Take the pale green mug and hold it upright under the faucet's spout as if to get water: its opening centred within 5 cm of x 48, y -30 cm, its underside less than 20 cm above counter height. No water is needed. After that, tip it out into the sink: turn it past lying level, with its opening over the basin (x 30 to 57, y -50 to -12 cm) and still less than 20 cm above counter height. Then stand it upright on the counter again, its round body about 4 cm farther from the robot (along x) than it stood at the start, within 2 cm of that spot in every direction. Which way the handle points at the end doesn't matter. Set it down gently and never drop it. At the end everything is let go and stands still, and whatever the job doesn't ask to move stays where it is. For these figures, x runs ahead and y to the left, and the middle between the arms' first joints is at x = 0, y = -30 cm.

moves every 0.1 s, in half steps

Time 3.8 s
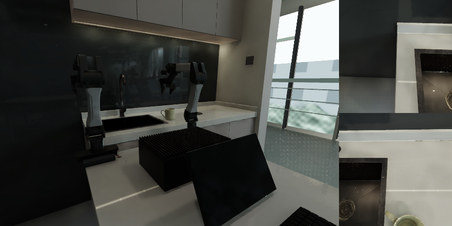C511 R489529600460568562585502553073 L359525518458564564584501555074

R503508493499498498467
R507516488498498497467
R514534474494494495480
R520556462490492492500
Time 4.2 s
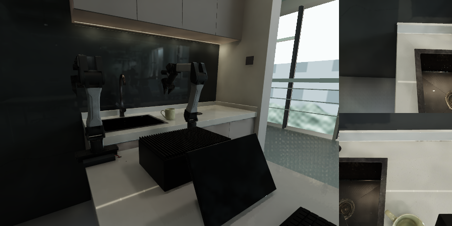C511 R490530598460568562585501553039 L359525518458564564584501555074

R526572453486488490500
R523574453485488489500
R516554467490490492500
R514546471490492492500
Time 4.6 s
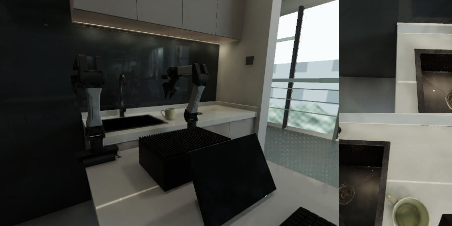C511 R494538592460573556582500557040 L359525518458564564584501555074

R514544471491492494500
R514546471491492494500
R515544473491492494500
R511538478491494494500
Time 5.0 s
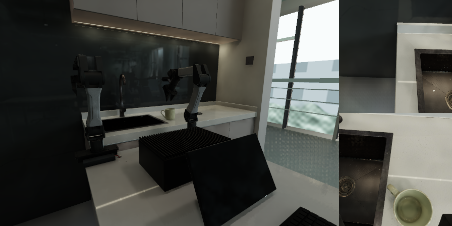C511 R495543589460575553580500560040 L359525518458564564584501555074

R511532480494494495500
R509532482494496495500
R511532480492496496500
R509532482492496496500
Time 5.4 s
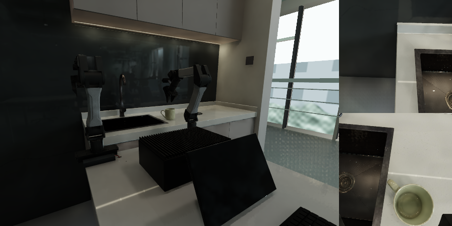C511 R496545587461576552579499561040 L359525518458564564584501554074

R508530483492496496500
R507526486493496497500
R507522488495496496500
R505520489
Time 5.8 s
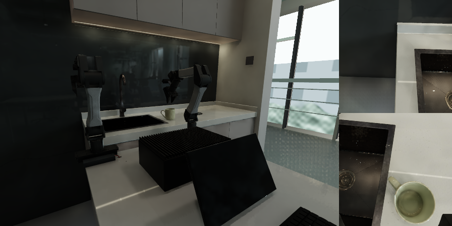C511 R497546586461576551579499562040 L359525518458564564584501554074

R506518491
R506520491
R505520489
R504516492
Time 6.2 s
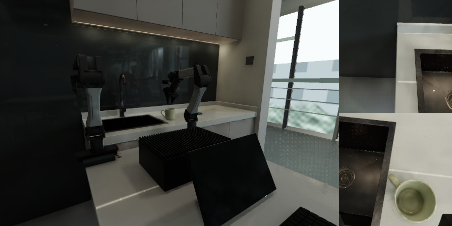C511 R497548585461577550578499562040 L359525518458564564584501554074

R502508496
hold
hold
R495514506
R489524515
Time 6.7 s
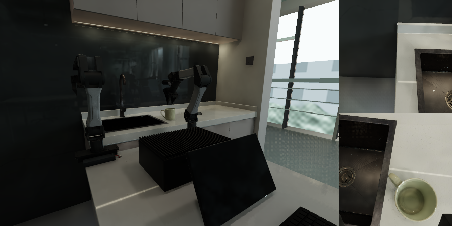C511 R497549585461578549578499563040 L359525518458564564584501554074

R477540530
R467552544
R463558552
R463554552
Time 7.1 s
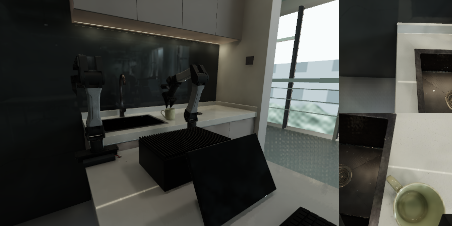C511 R494558590463580547578500563040 L359525518458564564584501554074

R469536543506502505500
R473528535506502505500
R477526530506502505500
R478528525
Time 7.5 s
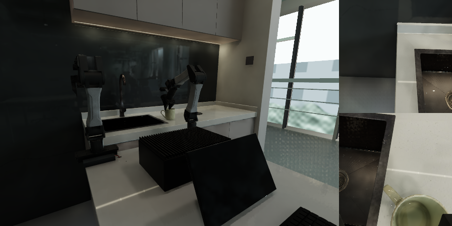C511 R492563594462579548578500563040 L359525518458564564584501554074

R482530520
R486522515
R486518515
R486518512
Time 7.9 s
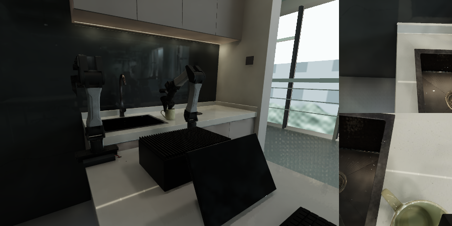C511 R491566596461578549578500563040 L359525518458564564584501554074

R488520511
R488524508
R488524508
R490518507
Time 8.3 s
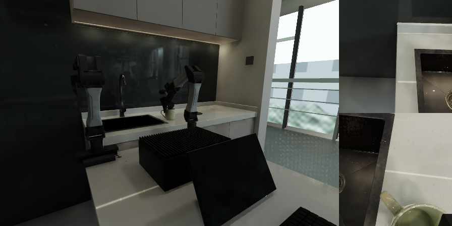C511 R490569597461578549578500562040 L359525518458564564584501554074

R491512504
R491508504
R492508503
R494508502
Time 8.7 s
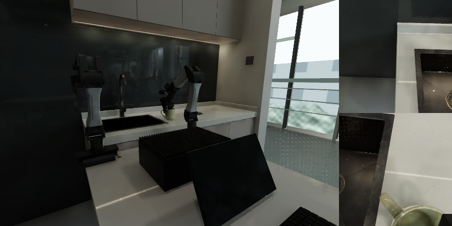C511 R490569597461577550578500562040 L359525518458564564584501554074

R493510500
R494508499
R494504499
R498502501
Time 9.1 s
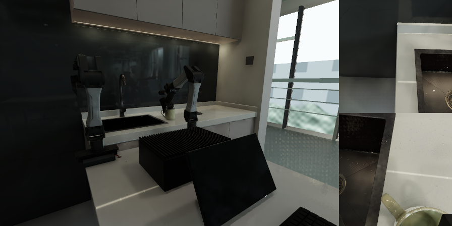C511 R489570597461578549578501562040 L359525518458564564584501554074

hold
hold
R501500502502500499460
R501500502502500499460
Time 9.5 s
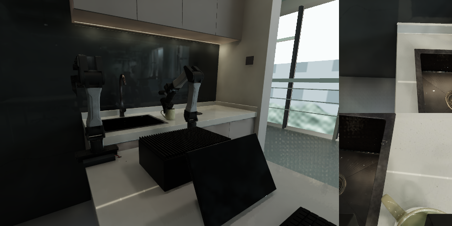C511 R488570597461578549579501562018 L359525518458564564584501554074

R502500499499500498474
R503502498499500498491
R502502496499500498491
R502502496499498498491
R502490496
R502478496
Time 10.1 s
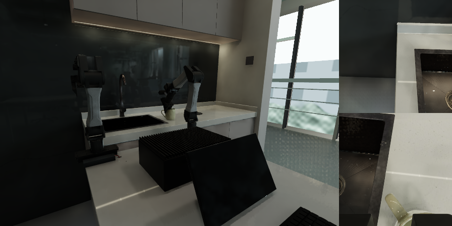C511 R488570598461577550579500562009 L359525518458564564584501554074

R494456495
R487432495
R456424496
R431426499509500506491
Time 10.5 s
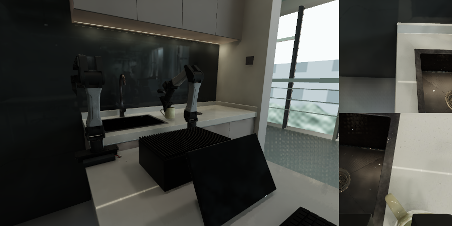C511 R486565594462580545577501563009 L359525518458564564584501554074

R417446496511500505491
R418466493508502504491
R420474496507506503491
R418470500508508504491
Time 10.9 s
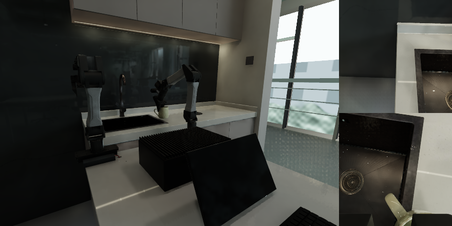C511 R473565589461582542575501567009 L359525518458564564584501554074

R413464504512508507491
R410460506514508510491
R410462506514506510491
R410466506512506511491
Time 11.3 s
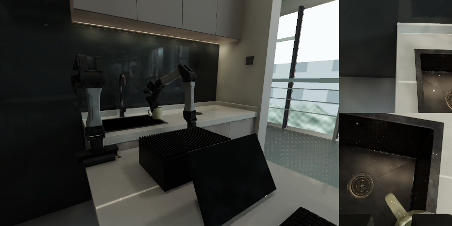C511 R460566585462582542574500567009 L359525518458564564584501554074

R408468507512506511491
R407470505512506511491
R404472505512506511491
R403474503512506511491
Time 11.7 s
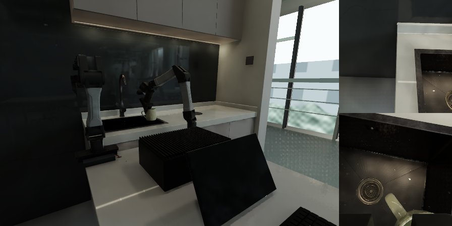C511 R447568582462582542573499568009 L359525518458564564584501554074

R405478502511504512491
R406482501511504512491
R407484503511504512491
R403484503511504512491
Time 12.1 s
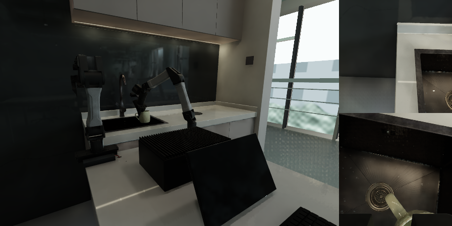C511 R434573579462582542572498569009 L359525518458564564584501554074

R400480506511504512491
R399478508511502512491
R401474512511504512491
R408474514510504510491
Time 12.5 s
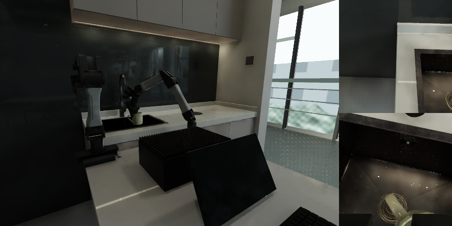C511 R419576577460581542571499570009 L359525518458564564584501554074

R434472516508504509491
R443468519507504507491
R453466523508504504491
R449464525509504506491
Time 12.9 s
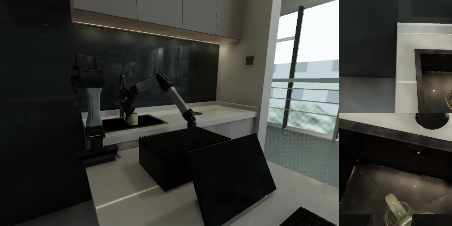C511 R410577578459581543571499570009 L359525518458564564584501554074

R454464522507504507491
R464466518506504505491
R470466516506504505491
R472466516508504504491
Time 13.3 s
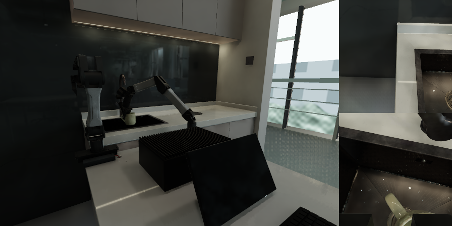C511 R406577580459581543572499570009 L359525518458564564584501554074

R474466515508502504491
R473466514508502504491
R473464514507502507491
R476464514507502507491
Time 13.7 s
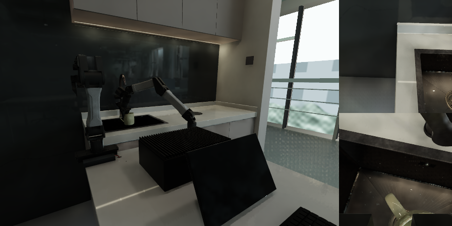C511 R403577580460581543572499570009 L359525518458564564584501554074

R483464514507502507491
R486466512507502507491
R489466512507502507491
R487466513507502507491
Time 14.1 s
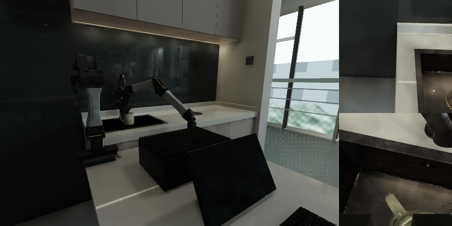C511 R402577580460581543572499570009 L359525518458564564584501554074

R487464513507502507491
R488466511507502507491
R491476508506502505491
R496488505
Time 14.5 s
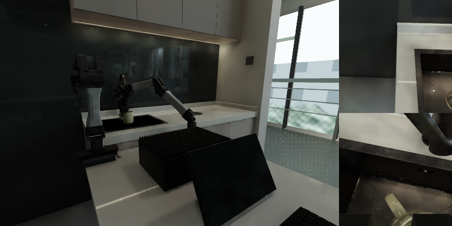C511 R401574582459579546573498569009 L359525518458564564584501554074

R497492502
R496492501
R497492499
R497494499
R497494499
R498494501
R498496501
R498496501
R498496501
R498496501
R498496501
R498496501
R498496501
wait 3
R502494492493502507491
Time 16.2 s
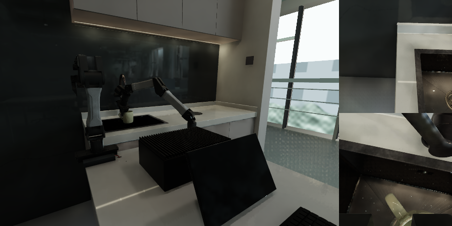C511 R401573582458578546573498569009 L359525518458564564584501554074

R505492482487504513491
R512488465477506523491
R517478450468508534491
R510466444463508545491
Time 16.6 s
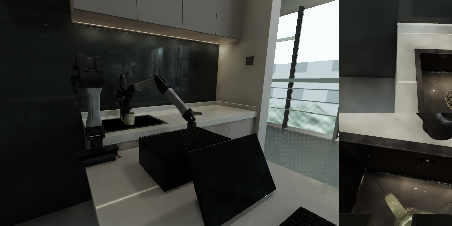C511 R405575576455579540574508567009 L359525518458564564584501554074

R500456444460510554491
R490450454459510557491
R487450460457510558491
R485450471457510558491
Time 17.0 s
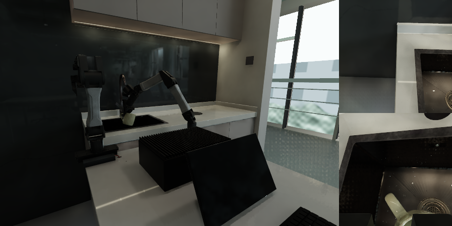C511 R408571569440574530573535559009 L359525518458564564584501554074

R488450475457508558491
R487446477457508558491
R486438480457506558491
R484432484457504561491
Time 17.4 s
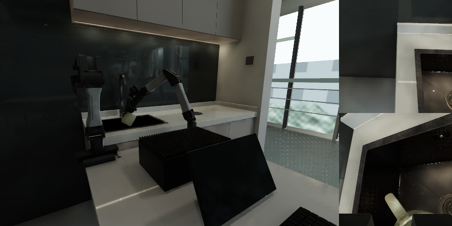C511 R409568568427564523566559546009 L359525518458564564584501554074

R484426487458502563491
R486424490458502563491
R487422492458500563491
R490420492459500564491
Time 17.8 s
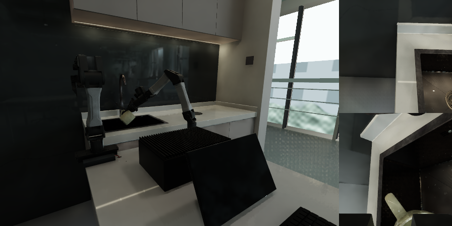C511 R409563568415549518552580531009 L359525518458564564584501554074

R491416494460498566491
R495412496462498565491
R497408499463496566491
R501410502463496566491
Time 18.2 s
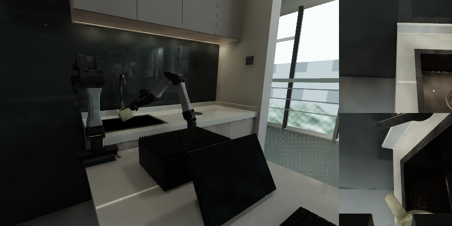C511 R408555570405528516530594515009 L359525518458564564584501554074

R507422503462496565491
R509438503461496563491
R512456504460494559491
R518462505459494557491
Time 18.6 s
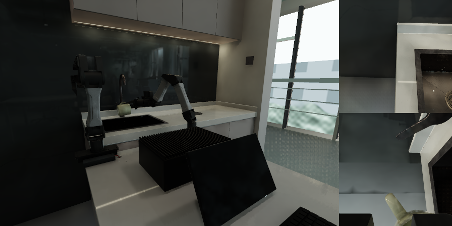C511 R408547573402503517503600500009 L359525518458564564584501554074

R524458507462494558491
R526456506468494553491
R527456504474496547491
R524466500481496532491
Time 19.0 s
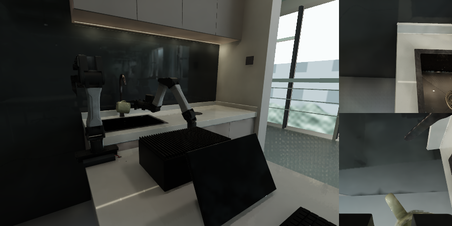C511 R409543574403485518483598488009 L359525518458564564584501554074

R520478501486496522491
R517492500489496515491
R513504501488498508491
R511512502491498504491
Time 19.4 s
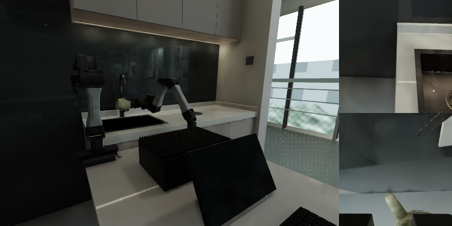C511 R411539574404478517476596486009 L359525518458564564584501554074

R509516503489498502491
R508516504491498501491
R505512504493498500491
R504504502
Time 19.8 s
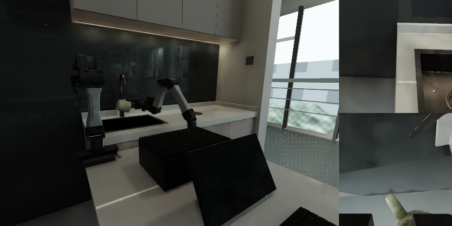C511 R411541575404479518476595481009 L359525518458564564584501554074

R503496498
R502496496
R499498496
hold
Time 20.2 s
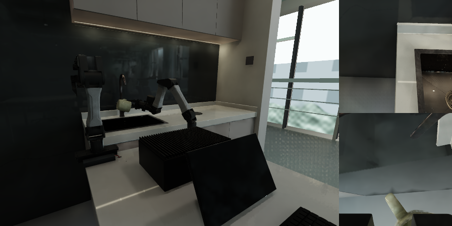C511 R412541575404478518475595481009 L359525518458564564584501554074

hold
hold
R504502499507500493491
R509502503510500486491
R523506509518500473491
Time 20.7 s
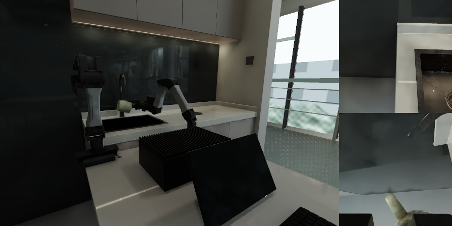C511 R413543574403482517479596482009 L359525518458564564584501554074

R532500515524502464491
R538492517529500458491
R539496515533498456491
R538514510531496450491
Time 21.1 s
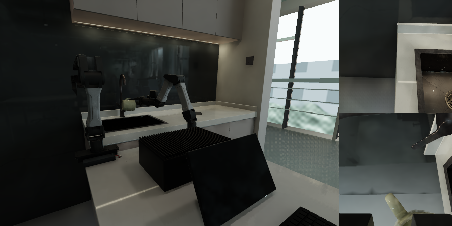C511 R419539579402495517494600497009 L359525518458564564584501554074

R539536507528496445491
R541548506524496440491
R543546507524496440491
R544534508527494443491
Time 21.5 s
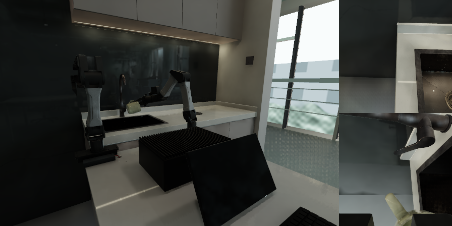C511 R425545581403518519520598509009 L359525518458564564584501554074

R548522511530494445491
R552518513532494447491
R557520512532494447491
R561524514530496445491
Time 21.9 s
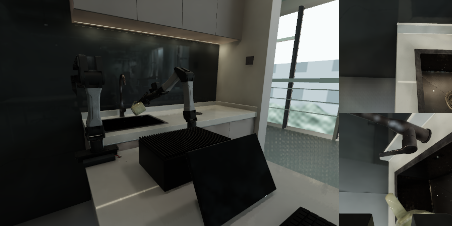C511 R431548584409537521541588523009 L359525518458564564584501554074

R565528516529496444491
R569526516529496444491
R572522516530496445491
R575518517530496445491
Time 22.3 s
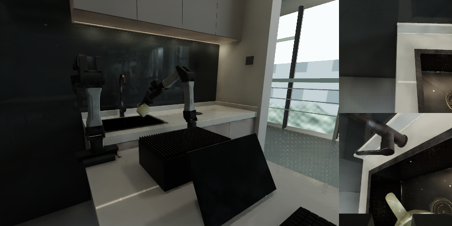C511 R439553588421555527561571534009 L359525518458564564584501554074

R576514519532496447491
R578512522533496446491
R582510524533496446491
R585508525532496444491
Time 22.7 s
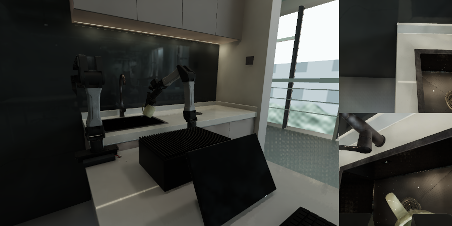C511 R447557592435568535575550543009 L359525518458564564584501554074

R587506528532496444491
R590504528532496444491
R592504532532496444491
R599500534532496447491
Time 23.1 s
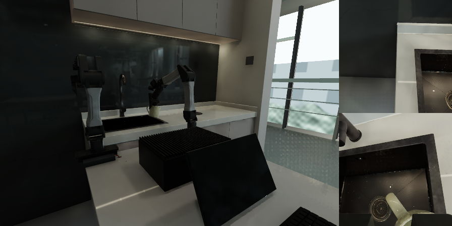C511 R457561596451576544583525549009 L359525518458564564584501554074

R604496538531496450491
R608490540525496459491
R611490538520496465491
R608502528511496473491
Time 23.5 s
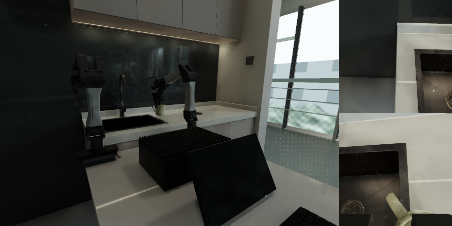C511 R469560604462576553586508550009 L359525518458564564584501554074

R599512517506494477491
R578514507502492482491
R549518501501488487491
R527516496502488492491
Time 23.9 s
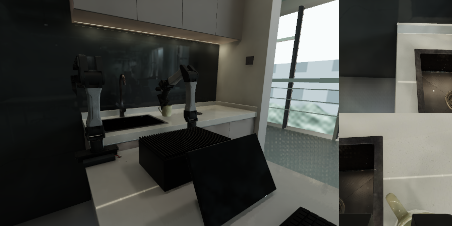C511 R481564608469578554588502548009 L359525518458564564584501554074

R517516493503488493491
R513514494501490494491
R514510495502490496491
R512510497503492493491
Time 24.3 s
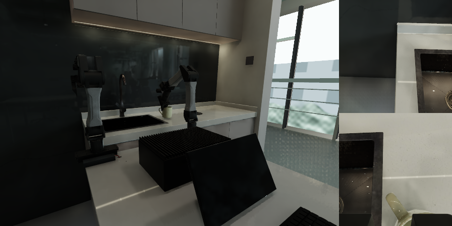C511 R481567608467578554587503550009 L359525518458564564584501554074

R511512495503492493491
R510514493500492493491
R510516493500492493491
R509514492500492493491
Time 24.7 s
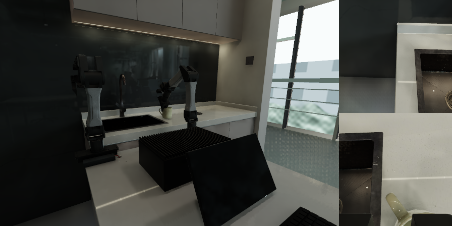C511 R481568608466577554586503550009 L359525518458564564584501554074

R510512490500494493491
R510510490499494491491
R512506492499494491491
R512504492499494491491
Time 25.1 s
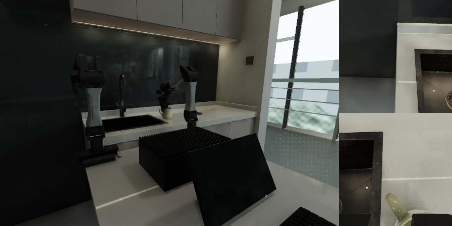C511 R481569608466577555586502550009 L359525518458564564584501554074

R512506492499494491491
R510506490497494492491
R510506490497496492491
R509506492497498495491
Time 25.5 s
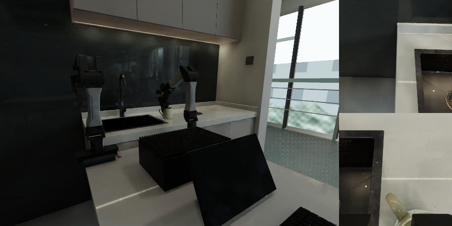C511 R482569608466577554585500553009 L359525518458564564584501554074

R507504493
R505502494
R503500498
hold
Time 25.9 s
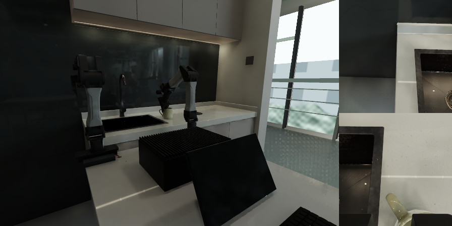C511 R482570607467578553585500553009 L359525518458564564584501554074

hold
R502500499500500500536
R502500499500500500536
R502500499500500500532
R502502499500502500510
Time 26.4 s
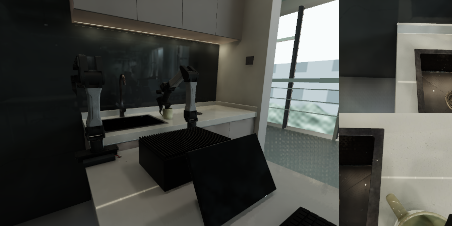C511 R482569607467577554585500553046 L359525518458564564584501554074

R501506497
R501506497
R501506497
R501506497
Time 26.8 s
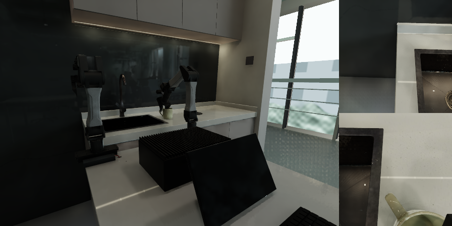C511 R483569607467578554585499553044 L359525518458564564584501554074

R501504497
R501496494
R503488491
R509468482
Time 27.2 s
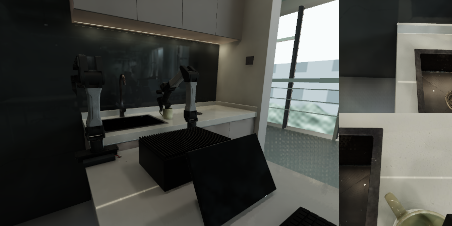C511 R483568607467577554585499553044 L359525518458564564584501554074

R516452470
R526440456
R530436448493500497500
R534432443493500497500
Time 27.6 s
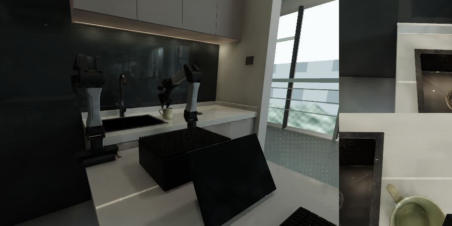C511 R486559602466576556585499552044 L359525518458564564584501554074

R534430440493500497500
R534436440493500497500
R534444443492500496500
R523466460492500496500
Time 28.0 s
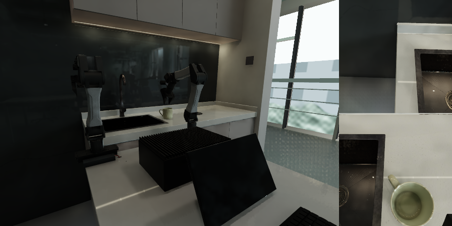C511 R491548595466575556585500552044 L359525518458564564584501554074

R514486474491500494500
R506500484492498496500
R502500489492498496500
R500498493
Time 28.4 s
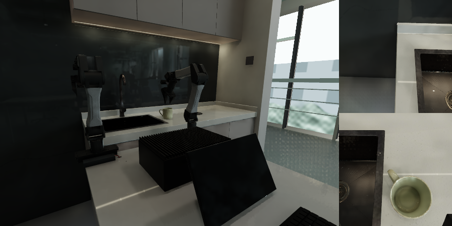C511 R493548593467577555586500552044 L359525518458564564584501554074

R498496494
R496496498
R496500498
R496504498
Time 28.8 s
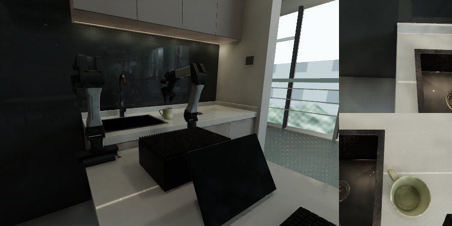C511 R493547593468578554586499552044 L359525518458564564584501554074

R498504497
hold
hold
hold
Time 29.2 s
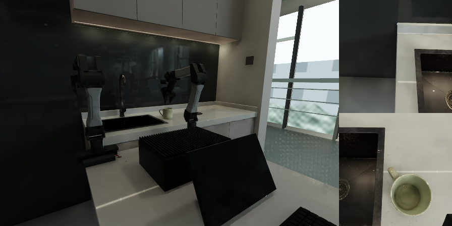C511 R493548592468578553585499552044 L359525518458564564584501554074

hold
hold
hold
hold
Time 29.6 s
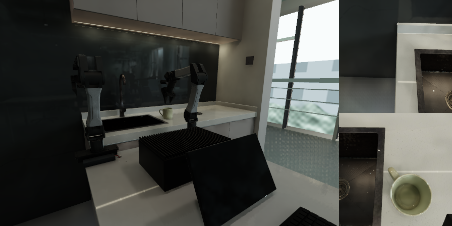C511 R493548592468578553585499552044 L359525518458564564584501554074

hold
hold
hold
hold
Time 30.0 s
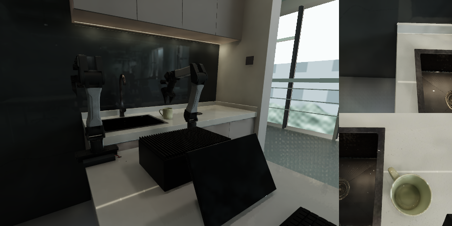C511 R493548592468578553585499552044 L359525518458564564584501554074

hold
hold
hold
hold
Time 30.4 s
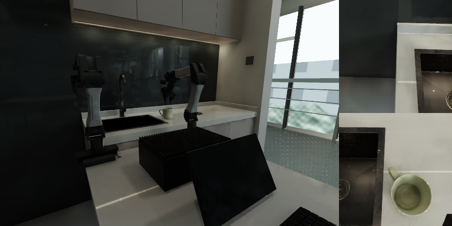C511 R493548592468578553585500552044 L359525518458564564584501554074

done
